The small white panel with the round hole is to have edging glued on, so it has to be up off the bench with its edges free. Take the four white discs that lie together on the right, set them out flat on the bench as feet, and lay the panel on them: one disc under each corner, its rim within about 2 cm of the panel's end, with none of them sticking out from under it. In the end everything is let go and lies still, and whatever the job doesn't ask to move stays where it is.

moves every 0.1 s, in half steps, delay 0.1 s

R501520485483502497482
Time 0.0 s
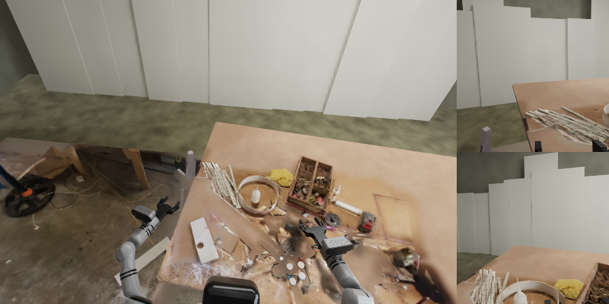C545 R594724375482526595598500518064e591742268 L441752413538526589592499461065e431745293

R502538473466502495482
R505550464455500489489
R507556458448502489500
R509556455446502487500
R509556455446502487500
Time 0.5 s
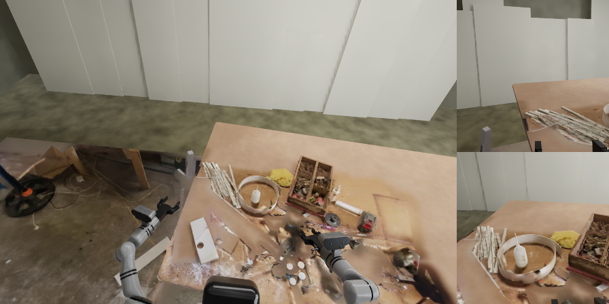C545 R594735367485555582599504515047e603734271 L441752413538526589592499461065e431745293

R511556455446502487500
R509554455447502489500
R509552455447502489500
R509554455447502489500e523432550
R507554456447502491500e516434548
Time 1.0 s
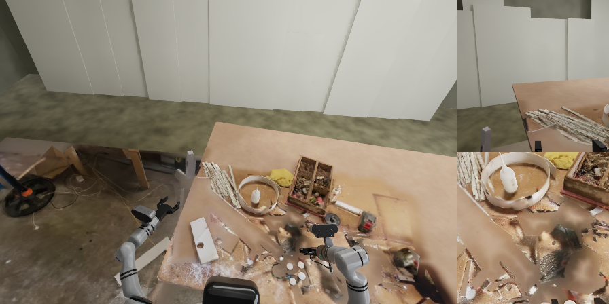C545 R596754353493592539599502511047e614717288 L441752413538526589592499461065e431745293

R511550457447502491500
R507540466456502493500
R503532475466502495500
R499518486483500497500e500476518
R498504498e507478503
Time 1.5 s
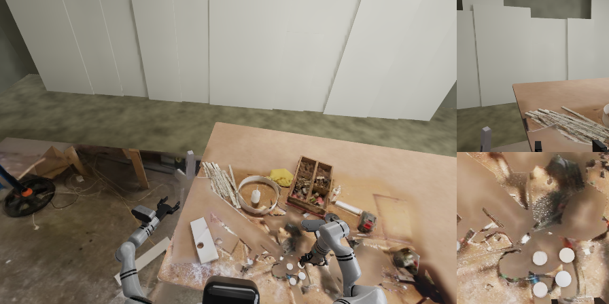C545 R597765343499600501600501508047e613708299 L441752413538526589592499461065e431745293

R503496503
hold
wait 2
R498516502500514500500
R499534504500526500500
R497562505498540500500
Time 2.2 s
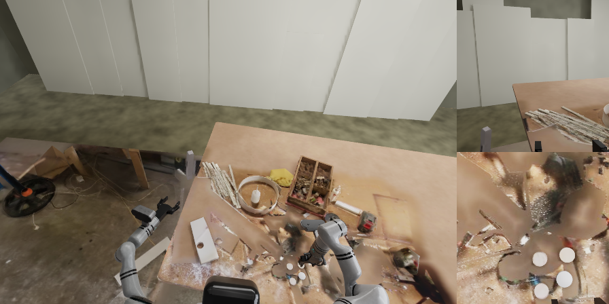C545 R597767344500600501600500501047e614707299 L441752413538526589592499461065e431745293

R497578507498554500500e492532490
R495582505498554500500e489532488
R497576507500550500500
R495558503500538502500
R496542499498526502500
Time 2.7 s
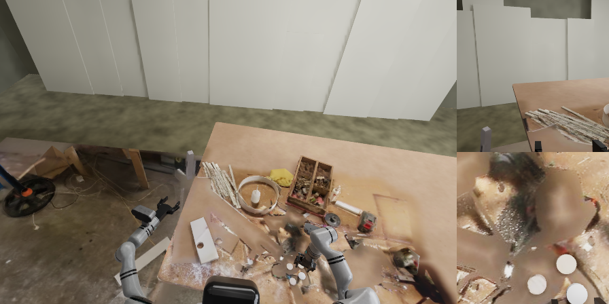C545 R597784346501600501592500460047e611714297 L441752413538526589592499461065e431745293

R498522498498514500500
R500508498
R500502498
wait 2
R512512520
R525520540
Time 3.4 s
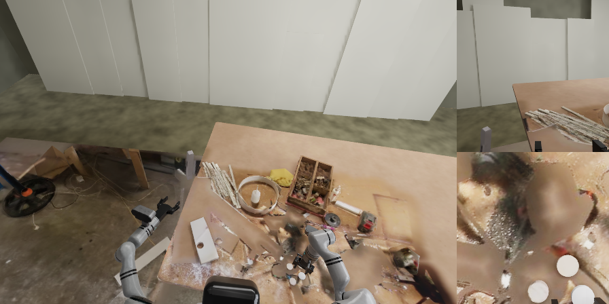C545 R597790347500600500586500450047e609717297 L441752413538526589592499461065e431745293

R524530544
R519540539
R509536521
R500528508
R496522501
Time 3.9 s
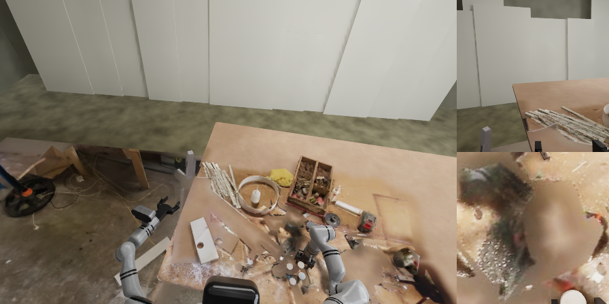C545 R602798355500600500586500449047e606717303 L441752413538526589592499461065e431745293

R498516498
R500508498500500500475
R502504498500500500475
R502502498500500500484
R500502498500500500493
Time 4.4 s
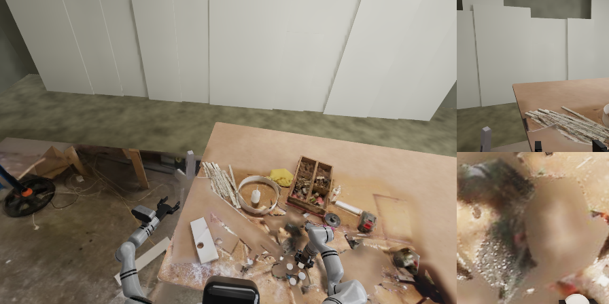C545 R601800355500600500586500449030e605718303 L441752413538526589592499461065e431745293

R500502498500500500493
R500502498500500500493
R500492498
R500482498
R486462501
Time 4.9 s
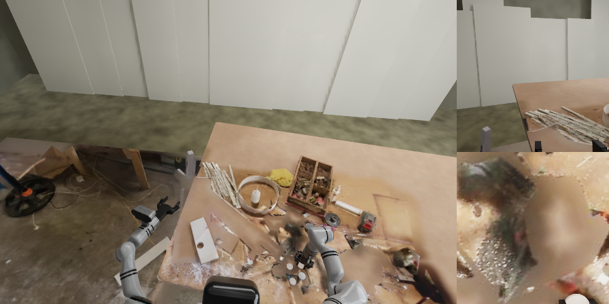C545 R601799354500600500586500450030e605718303 L441752413538526589592499461065e431745293

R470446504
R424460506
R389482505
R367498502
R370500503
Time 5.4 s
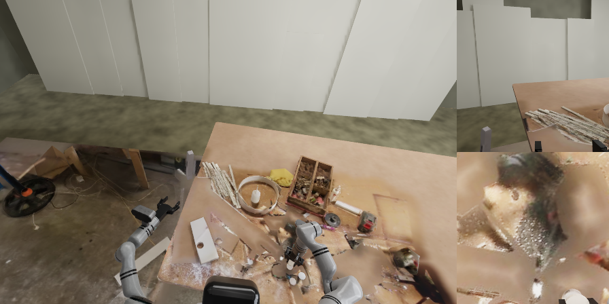C545 R584792355500600500585500448030e601718306 L441752413538526589592499461065e431745293

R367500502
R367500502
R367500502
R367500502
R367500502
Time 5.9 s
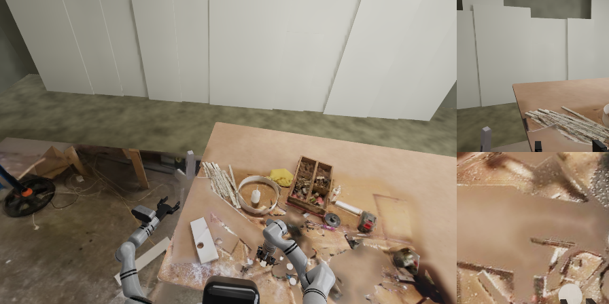C545 R551792355500600500585500448025e584722315 L441752413538526589592499461065e431745293

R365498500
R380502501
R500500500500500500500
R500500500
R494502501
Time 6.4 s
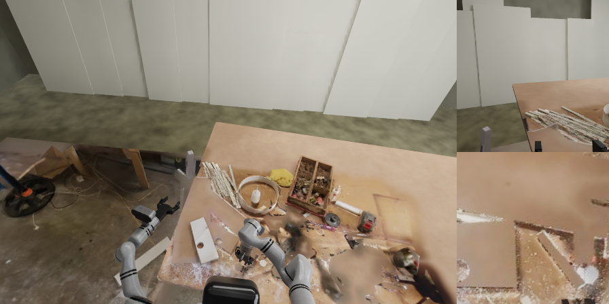C545 R531793355500600500586500448023e568722320 L441752413538526589592499461065e431745293

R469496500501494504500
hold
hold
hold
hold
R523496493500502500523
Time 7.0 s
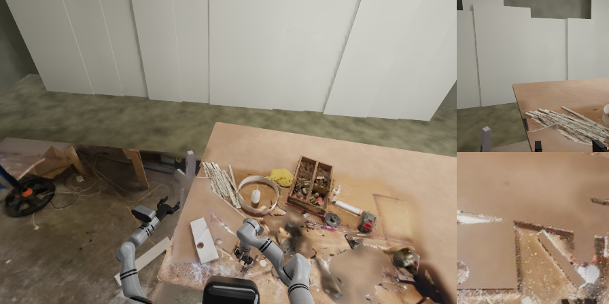C545 R529793355500600499586500449023e568722320 L441752413538526589592499461065e431745293

R544492485502504500523
R577490475500508500515
R594488470500510500500
R582490474500510498500
R555492480500506498500
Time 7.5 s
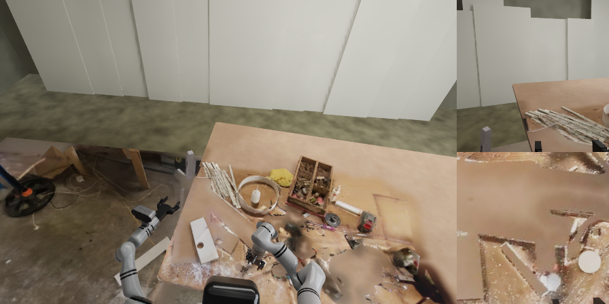C545 R544790350499600500583501445045e579724316 L441752413538526589592499461065e431745293

R525496491e529492494
R510500498e516492501
hold
hold
hold
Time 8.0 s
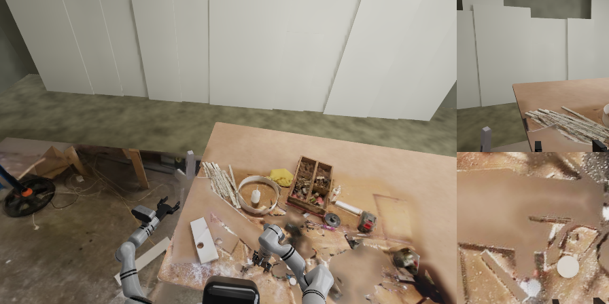C545 R549790348500600500582500443045e584724314 L441752413538526589592499461065e431745293

R512506520
R526516537
R529528541
R524538536
R512534520
R503528505
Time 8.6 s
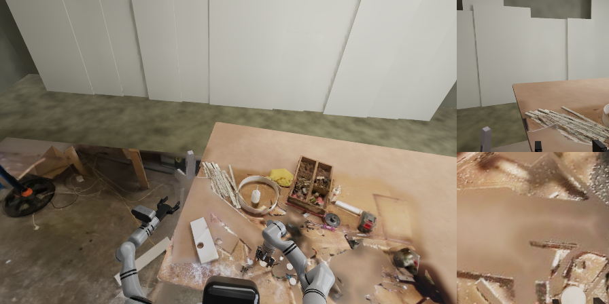C545 R554796356500600500582500443045e585723314 L441752413538526589592499461065e431745293

R498522498
R499518496
R499510496500502500477
R499504496500502500477
R500500498500500500485
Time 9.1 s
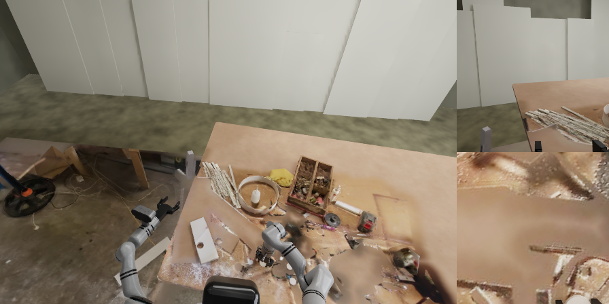C545 R554800356500600501582500443033e584724314 L441752413538526589592499461065e431745293

R500500498498500500493
R500502498498500500493
R500500498500500500493
hold
hold
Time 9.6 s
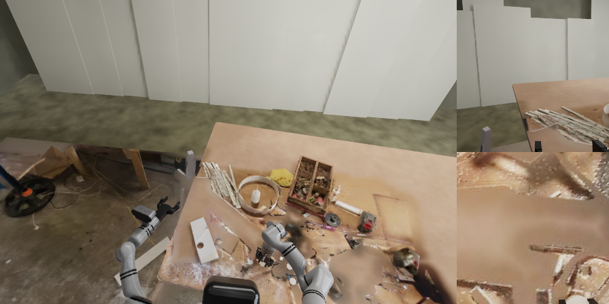C545 R554800356500600500582500443030e584724314 L441752413538526589592499461065e431745293

hold
hold
R500490500
R500480500
R476458503
R452444504
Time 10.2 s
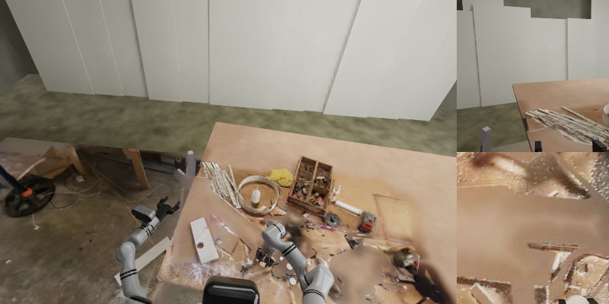C545 R554798356500600500582500442030e585724314 L441752413538526589592499461065e431745293

R405464504
R373490500
R366502496
R379504497
R414516498
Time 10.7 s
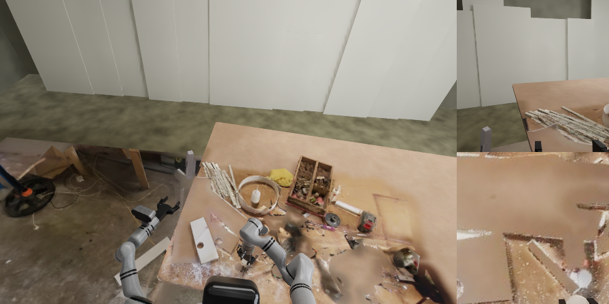C545 R529792356500600500581500441030e568721321 L441752413538526589592499461065e431745293

R442526498
R475528499
R490524500e499494504
R498518502e508490507
R499510506
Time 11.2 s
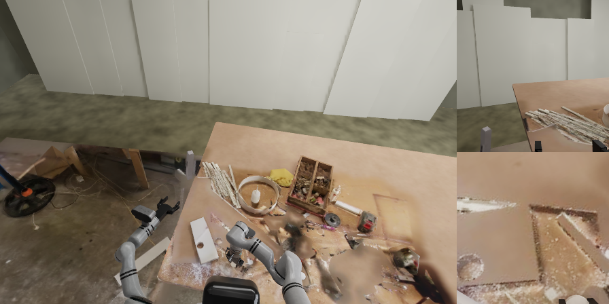C545 R519799355500600500582500443030e559720322 L441752413538526589592499461065e431745293

R499502504
hold
hold
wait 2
R500498500500500500514
R500498500500500500510
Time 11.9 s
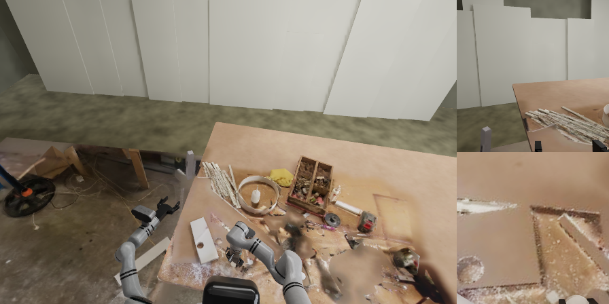C545 R519800355500600500582500443031e560719322 L441752413538526589592499461065e431745293

R500488502500500500506
R500478502
R522460499500500500505
R546448494500500500505e557480510
R594468488e595494496
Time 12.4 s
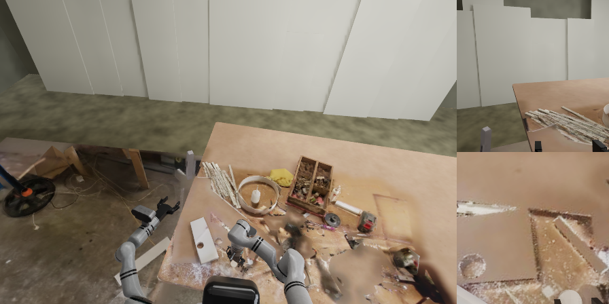C545 R521793354500600500582500443042e564718322 L441752413538526589592499461065e431745293

R627488483
R644500477
R641498478
R641498478
R641498478
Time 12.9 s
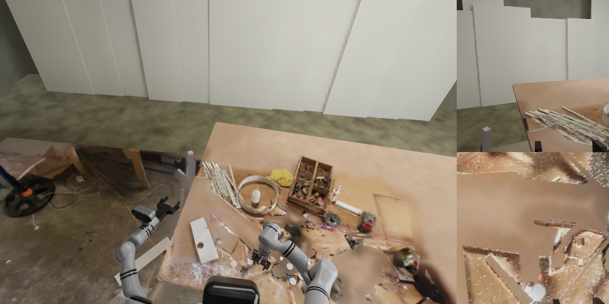C545 R552790350500600500583500444044e589718315 L441752413538526589592499461065e431745293

R626498479
R615498482e563496440
R583498486e541500454
R559500487
R525500495
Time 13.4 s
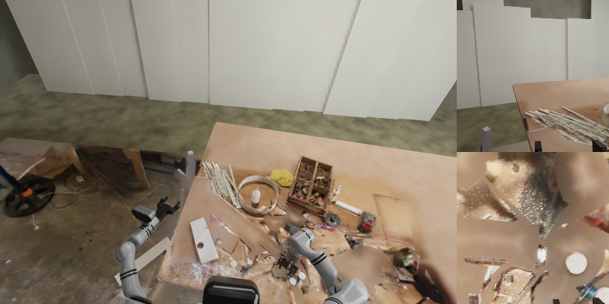C545 R579789345500600500582500443044e606717302 L441752413538526589592499461065e431745293

R510500498
hold
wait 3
R512508520
R527516539
R528528543
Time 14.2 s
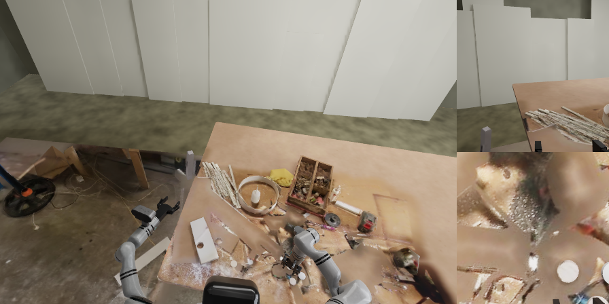C545 R583791347500600500582500443044e607716301 L441752413538526589592499461065e431745293

R520540535
R508538517
R499530506
R498522500
R500516498
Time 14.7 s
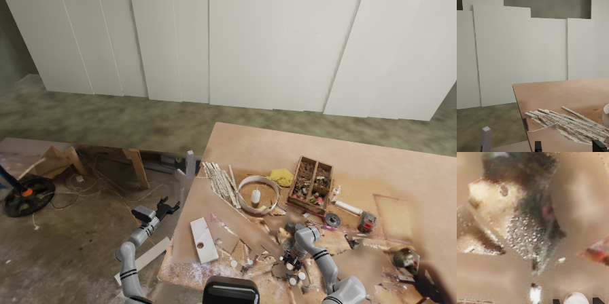C545 R587799353500600500582500442044e605717304 L441752413538526589592499461065e431745293

R500508498500500500478
R500504498500500500478
R500502498500500500486
R500502500500500500492
R500502500500500500492
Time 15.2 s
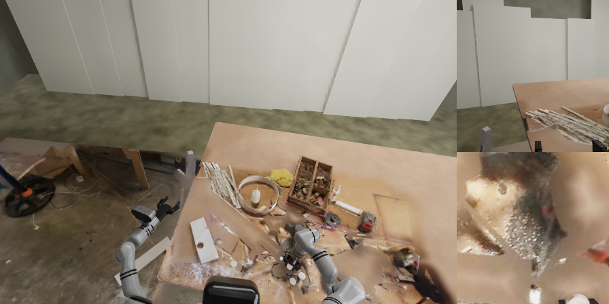C545 R587800353500600500582500442030e604718304 L441752413538526589592499461065e431745293

R500500500500500500492
R500490500
R500480500
R475460507
R448444515
R412466527
R390494530
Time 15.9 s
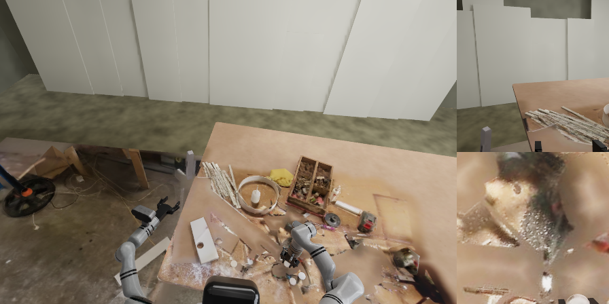C545 R580792355500600500581500441030e602716307 L441752413538526589592499461065e431745293

R406516520
R437526513
R473530506
R488526503
R500520500
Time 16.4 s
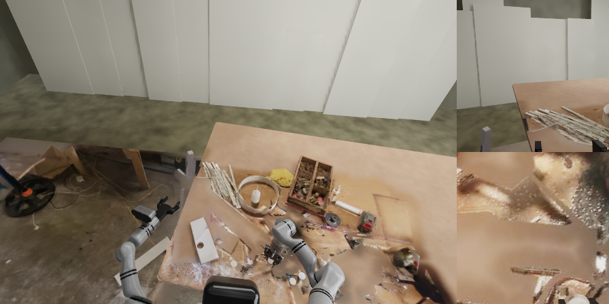C545 R564797359500600501582501442031e592718314 L441752413538526589592499461065e431745293

R500516498
R500508498
hold
hold
hold
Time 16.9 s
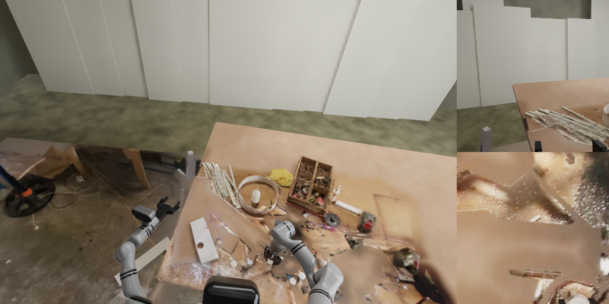C545 R564800359500600500582501442031e591720314 L441752413538526589592499461065e431745293

R500498500500500500514
R500498500500500500510
R500488500500500500506
R500476500
R523458485500500500507
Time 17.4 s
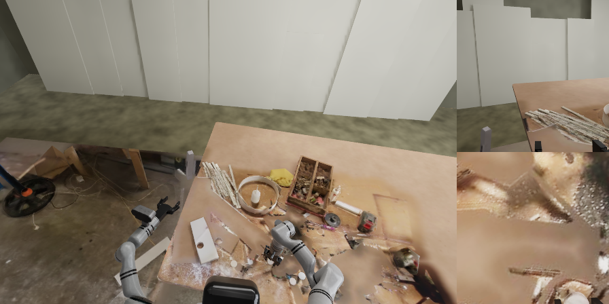C545 R564798358500600500582500443040e593719313 L441752413538526589592499461065e431745293

R544446468500500500507
R585464439500502498505
R606486420
R610496413
R600496421
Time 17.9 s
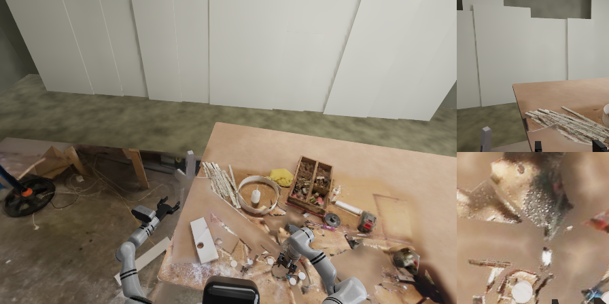C545 R577790347499600501583501444046e605717303 L441752413538526589592499461065e431745293

R574496443
R553498460
R523498485e507504476
R509498496e499506494
hold
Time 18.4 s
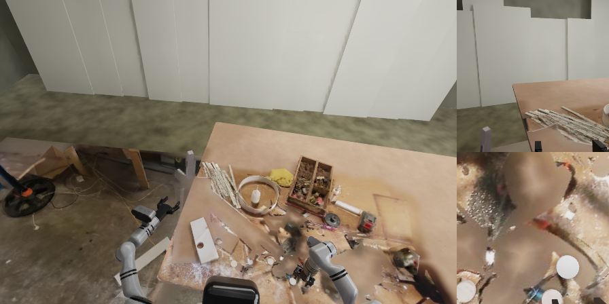C545 R594789334500600500582500443046e615716287 L441752413538526589592499461065e431745293

hold
hold
R512508518
R526516537
R526528544
R521538539
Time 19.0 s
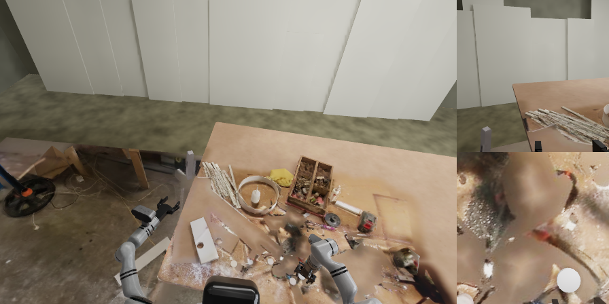C545 R598792339500600500582500443046e614716289 L441752413538526589592499461065e431745293

R510536520
R502530508
R498522502
R500516500
R500508500500500500475
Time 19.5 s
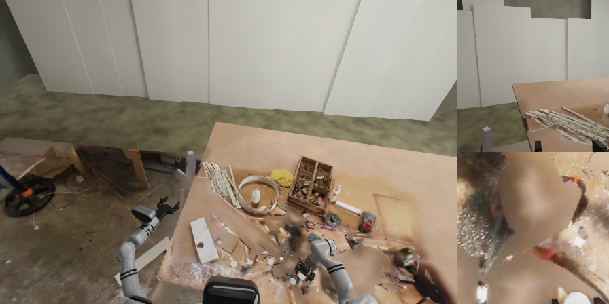C545 R600799342500600500582500443046e612718291 L441752413538526589592499461065e431745293

R500502498500500500475
R500500500500500500484
R500500500500500500492
R500500500500500500492
R500500500500500500491
R500488500
R500478500
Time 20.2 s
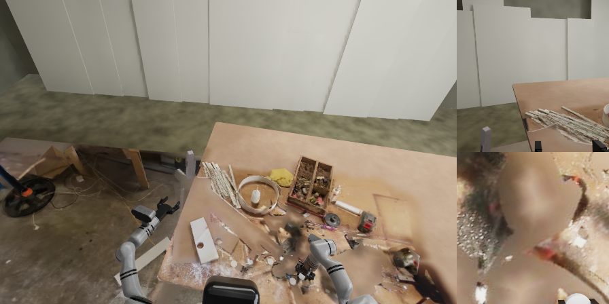C545 R599800342500600500582500443031e612718292 L441752413538526589592499461065e431745293

R476458503
R452446504
R408464507
R378488506
R358500504
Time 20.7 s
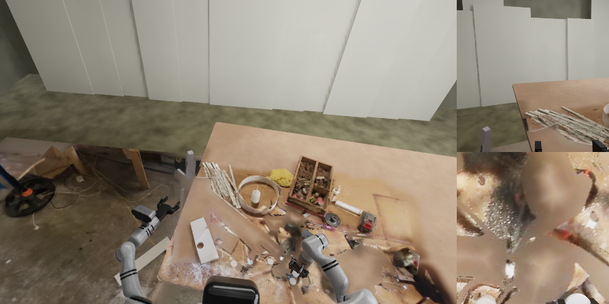C545 R586791342500600500581500441031e609718297 L441752413538526589592499461065e431745293

R358500506
R358500506
R358500504
R357500502
R355500502
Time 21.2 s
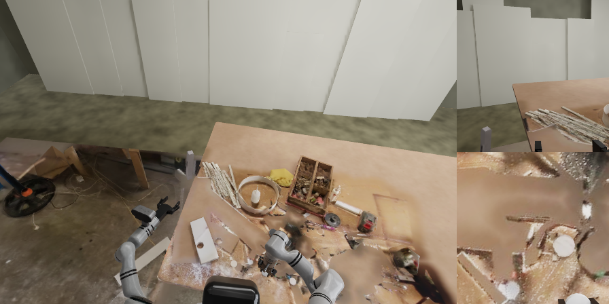C545 R555792343500600500581500441031e592724310 L441752413538526589592499461065e431745293

R365502502
R375504500
R410514501
R440526498
R473528500
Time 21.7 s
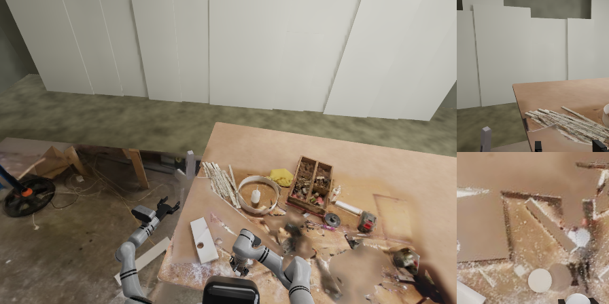C545 R523793343500600500582500442031e568724319 L441752413538526589592499461065e431745293

R488526501e499494506
R498520502e508488509
R503510503
R501504504
hold
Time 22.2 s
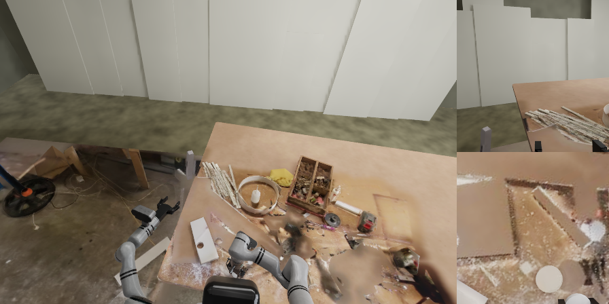C545 R520799343500600500582500443031e566724319 L441752413538526589592499461065e431745293

hold
hold
hold
R500500500500500500514
R500498500500500500510
R500488500500500500506
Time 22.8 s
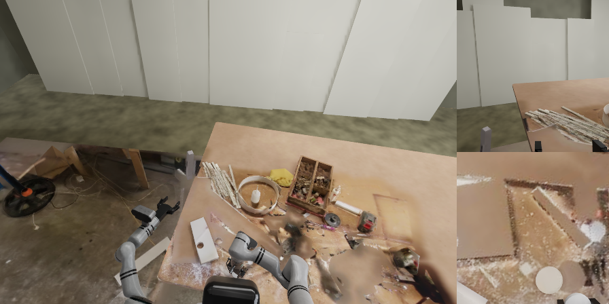C545 R520800343500600500582500442037e567723319 L441752413538526589592499461065e431745293

R500478500
R523462495500500500504e532476514
R547448490e553474511
R597464483
R625488473
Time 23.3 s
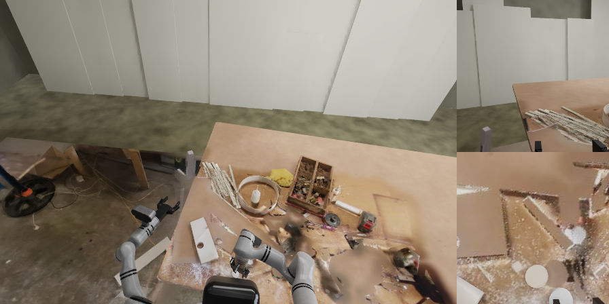C545 R526791342499600500583501444043e574720320 L441752413538526589592499461065e431745293

R642500466
R640498466
R640498466
R640498466
R628498469e581488409
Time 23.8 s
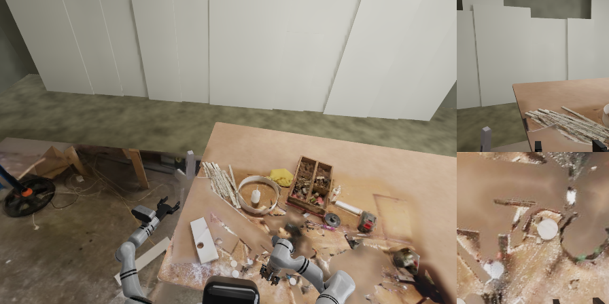C545 R556790334499600500583501444044e600720307 L441752413538526589592499461065e431745293

R616498469e563486413
R582500474
R559500481
R527500492
R511500496
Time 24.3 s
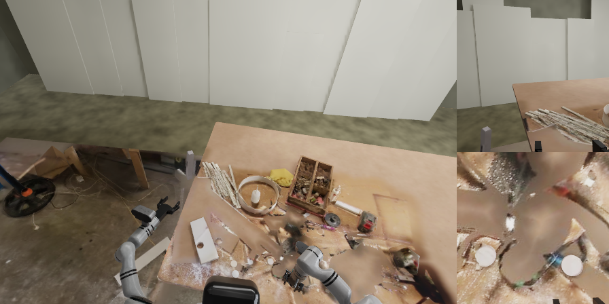C545 R581789328500600500582500443044e614716289 L441752413538526589592499461065e431745293

hold
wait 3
R512510518
R526518537
R527530539
R520540535
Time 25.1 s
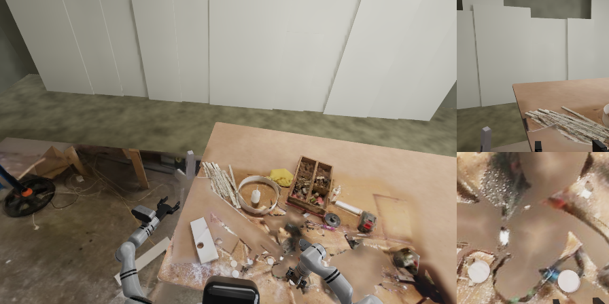C545 R586792333500600500582500443044e614715289 L441752413538526589592499461065e431745293

R508536519
R500528508
R498522500
R499518496
R497508497500500500478
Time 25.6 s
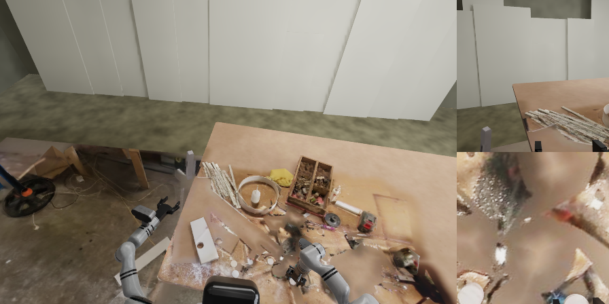C545 R588799336500600500582500443044e613718290 L441752413538526589592499461065e431745293

R498502498500500500478
R498500498500500500486
R500502498498500500492
R500502498498500500492
R500500500500500500492
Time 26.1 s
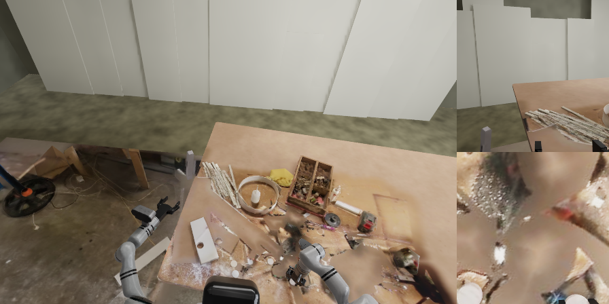C545 R588800336500600500582500443031e613718290 L441752413538526589592499461065e431745293

hold
hold
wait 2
R500492500
R500484500
R490464508500494500490
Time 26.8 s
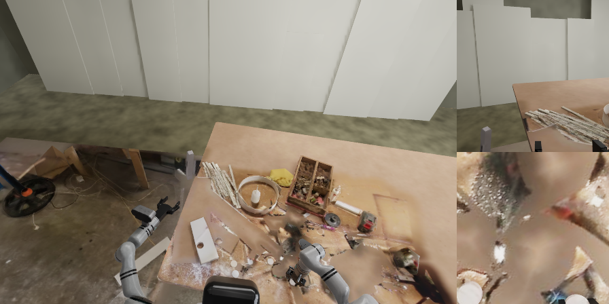C545 R587799336500600500582500442031e612718291 L441752413538526589592499461065e431745293

R479448517500488500490
R441462541502472500490
R413484560502460500490
R406500557502460502490
R422508547502468500490
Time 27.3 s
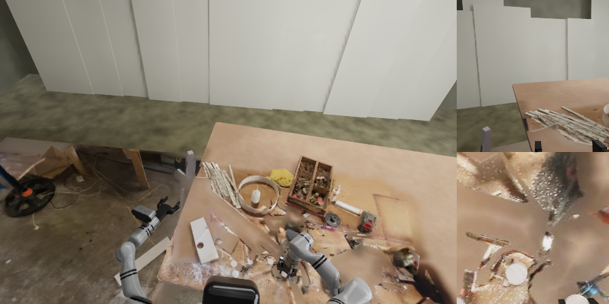C545 R575792344500600500592500461030e607715302 L441752413538526589592499461065e431745293

R449520531500480500490
R468526521500488502490
R489526506
R495520503
R498516500
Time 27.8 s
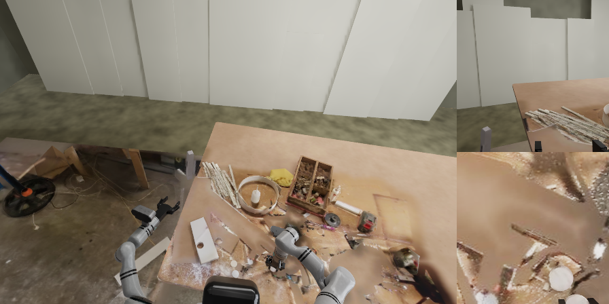C545 R566798349500600500596500473030e599717309 L441752413538526589592499461065e431745293

R500512500
R500506500
hold
hold
hold
R500500500500500500514 L508510488484494503500
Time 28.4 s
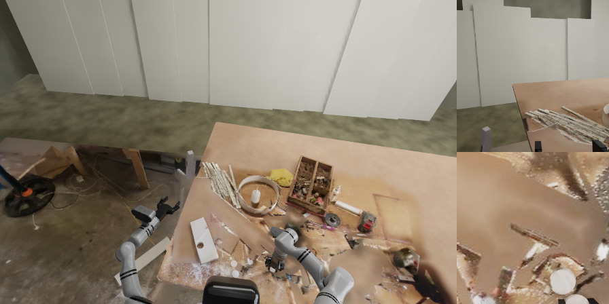C545 R566800350500600500596500474030e599718309 L441752413538526589592499461065e431745293

R500498500500500500510 L513522475469488507500
R500488500500500500506 L528536457452484512500
R500476500 L535548445439478511500e494484546
R521452502 L547544443441478513500e498478566
R541436499 L541542444445476512500
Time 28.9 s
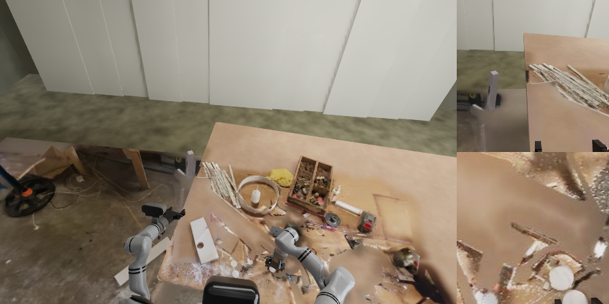C545 R566796349499600499597501474040e600716309 L448762402523561576597489479065e433743299

R575442498 L554538446452476506500
R599454493 L566538443456476503500e537470566
R608462489 L575542439460476502500e540474553
R604464490 L571538442466476505500
R580472491 L583542439472476504500
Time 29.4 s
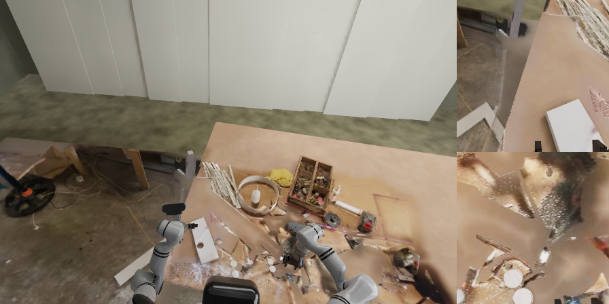C545 R586784348499600500597501475040e611708303 L463773387505588547599489510065e441737315

R558478494 L593542437477476505500
R526488497 L595542437483476506500e560486512
R510496500 L596538441488478509500e552482513
L570528456491484508500
L555518470495492507500
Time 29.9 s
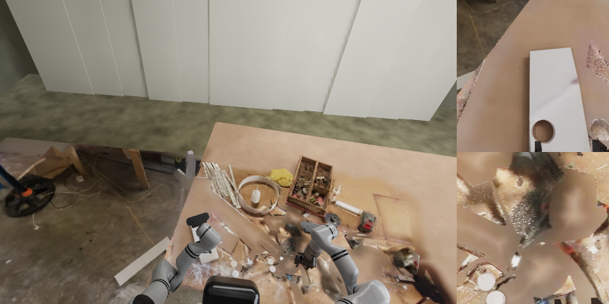C545 R596781347500600500596500474040e615704299 L483784373492595531594497534065e457734319

L527510484499496504500
L511500496
hold
hold
hold
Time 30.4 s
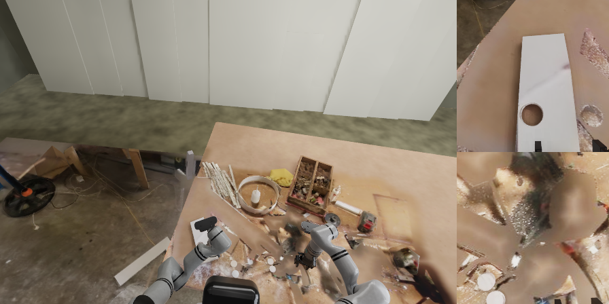C545 R596781347500600500596500474040e615704299 L490786369488595529593500537065e461732320

L492504520
L484508542
L479522554
L479536554e467480527
L486542532e470486521
L491538516
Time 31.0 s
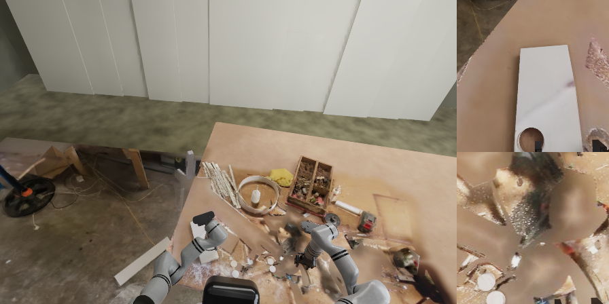C545 R596781347500600500596500474040e615704299 L486792378488595529593500537065e458730323

L498532502
L500526498
L502518498e484490512
L502514498e481484518
L497504505500500500476
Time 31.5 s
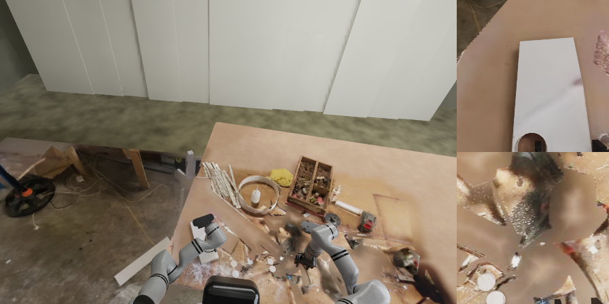C545 R596781347500600500596500474040e615704299 L486799379488595529593500538065e455729324

L497500505500498500476
L500498502500500500484
L500498502500500500489e491492508
L500498502500500500489e491492508
L501498504502500500489
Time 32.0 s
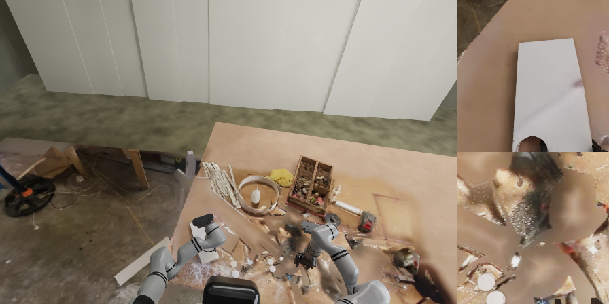C545 R596781347500600500596500474040e615704299 L486799379488595528593500538053e453727326

L500500502
hold
hold
hold
hold
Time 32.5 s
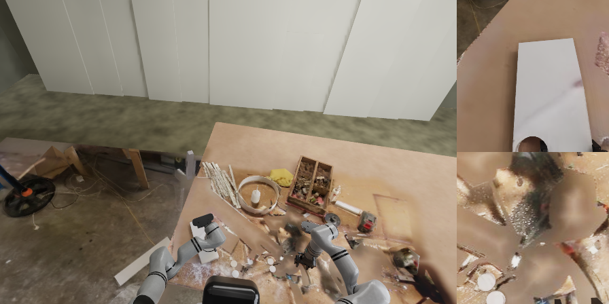C545 R596781347500600500596500474040e615704299 L486799380488595529593500538053e453727326

L500490500
L500478500
L509464494500518500490
L521454485500538500490e474478520
L535470474500548502490e473482516
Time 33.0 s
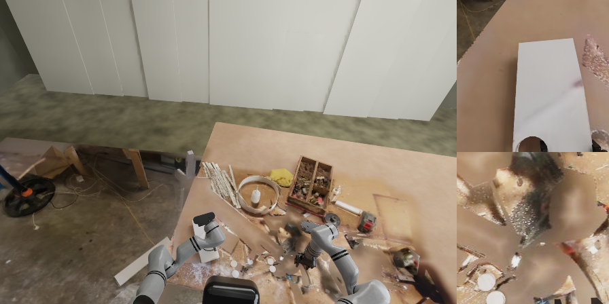C545 R596781347500600500596500474040e615704299 L487794379491595530595499532053e452726327

L543486470500552502490
L556496464500554500490
L553500462500554500490
L555500462500556500490
L554500464500556500490
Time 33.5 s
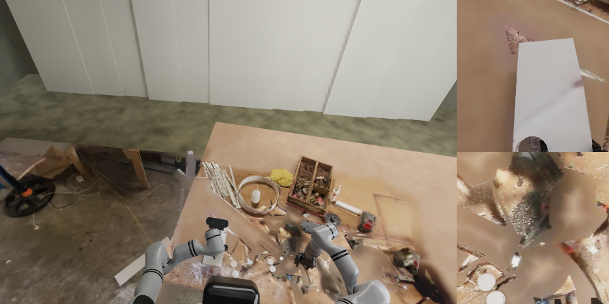C545 R596781347500600500596500474040e615704299 L502790369507595531598500478053e448724329

L556498464500554500490
L556498464500554500490
L558498463500554498490e505480515
L558498463500554498490e510476516
L556496467500554500490
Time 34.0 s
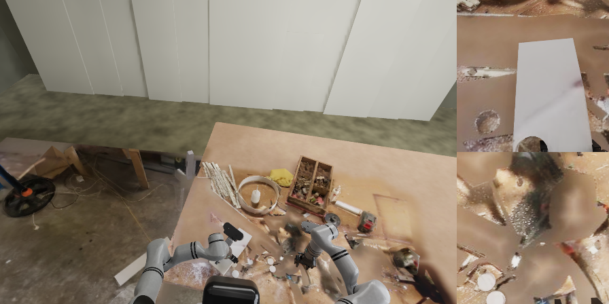C545 R596781347500600500596500474040e615704299 L517790359521595523573500432053e449721331

L556498466500554500490
L557498461500556500490
L559500459500556500490
L554504464500550498490
L548512465498546498490
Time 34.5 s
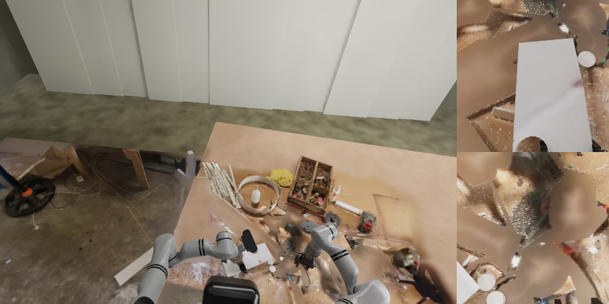C545 R596781347500600500596500474040e615704299 L531790350530595510530501404053e455717334

L532520477498528500490
L519526486500512500490
L507524492e506496501
L502522498e501492504
L501514504
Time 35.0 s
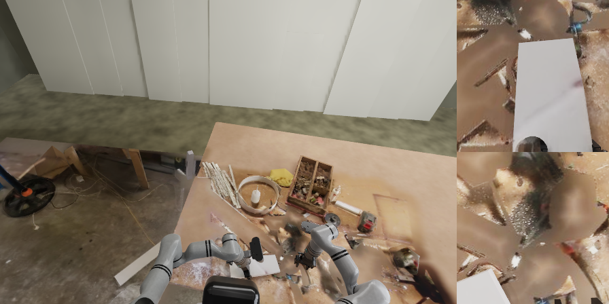C545 R596781347500600500596500474040e615704299 L537795345531595504511500401053e459716333

L501510504
L500506500
hold
hold
hold
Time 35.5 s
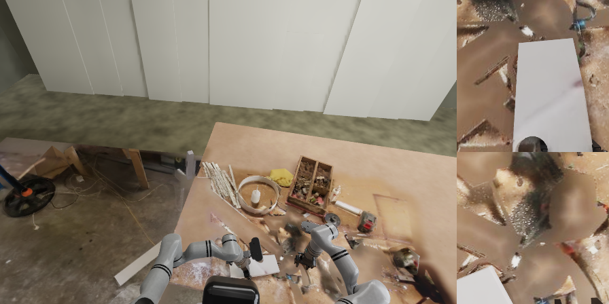C545 R596781347500600500596500474040e615704299 L537797346531595504512500401053e459716333

hold
L502502500500502500514
L502502500500502500513
L500498498498500500510
L500492498
L498484502
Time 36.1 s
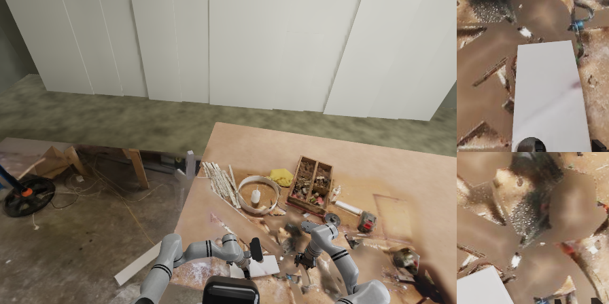C545 R596781347500600500596500474040e615704299 L537797345531595503511500401064e459715334

L497478503e497474515
L495452503e492462520
L493428506
L459434511
L427448512
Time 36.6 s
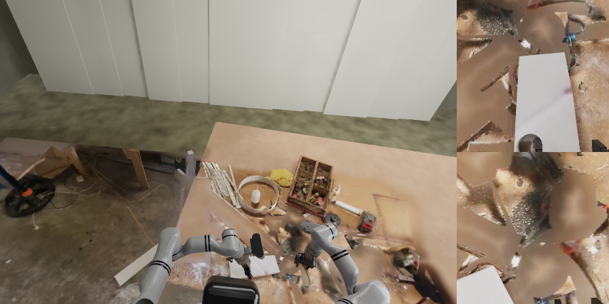C545 R596781347500600500596500474040e615704299 L536786345532595503510499401064e457709337

L426472516
L446484514
L471494506
L489498504
hold
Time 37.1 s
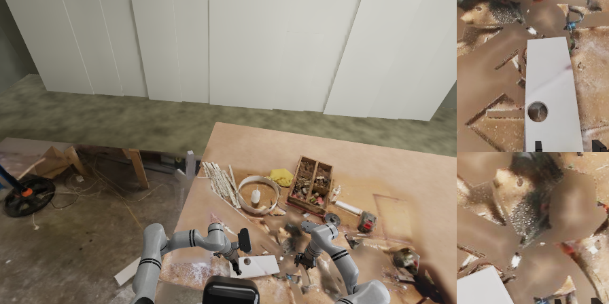C545 R596781347500600500596500474040e615704299 L523780347531595503511500401064e446706339

hold
hold
hold
hold
hold
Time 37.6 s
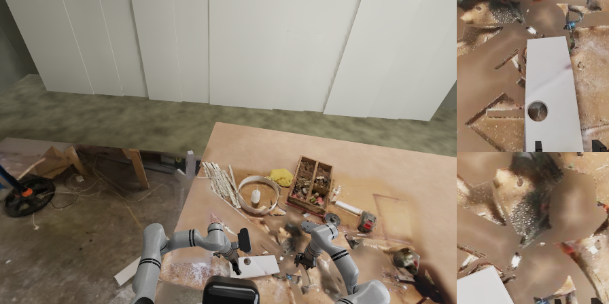C545 R596781347500600500596500474040e615704299 L523780347531595503511500401064e446706339

hold
hold
hold
hold
hold
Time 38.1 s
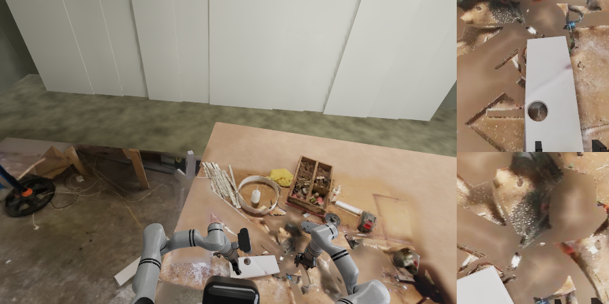C545 R596781347500600500596500474040e615704299 L523780347531595503511500401064e446706339

hold
hold
hold
hold
hold
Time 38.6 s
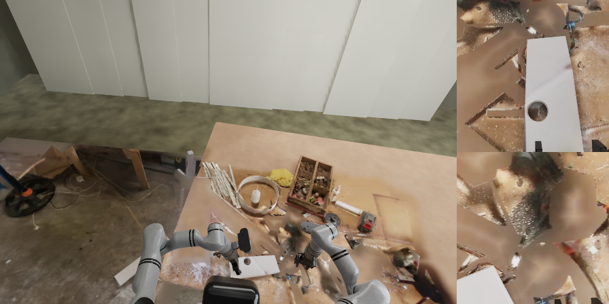C545 R596781347500600500596500474040e615704299 L523780347531595503511500401064e446706339

done
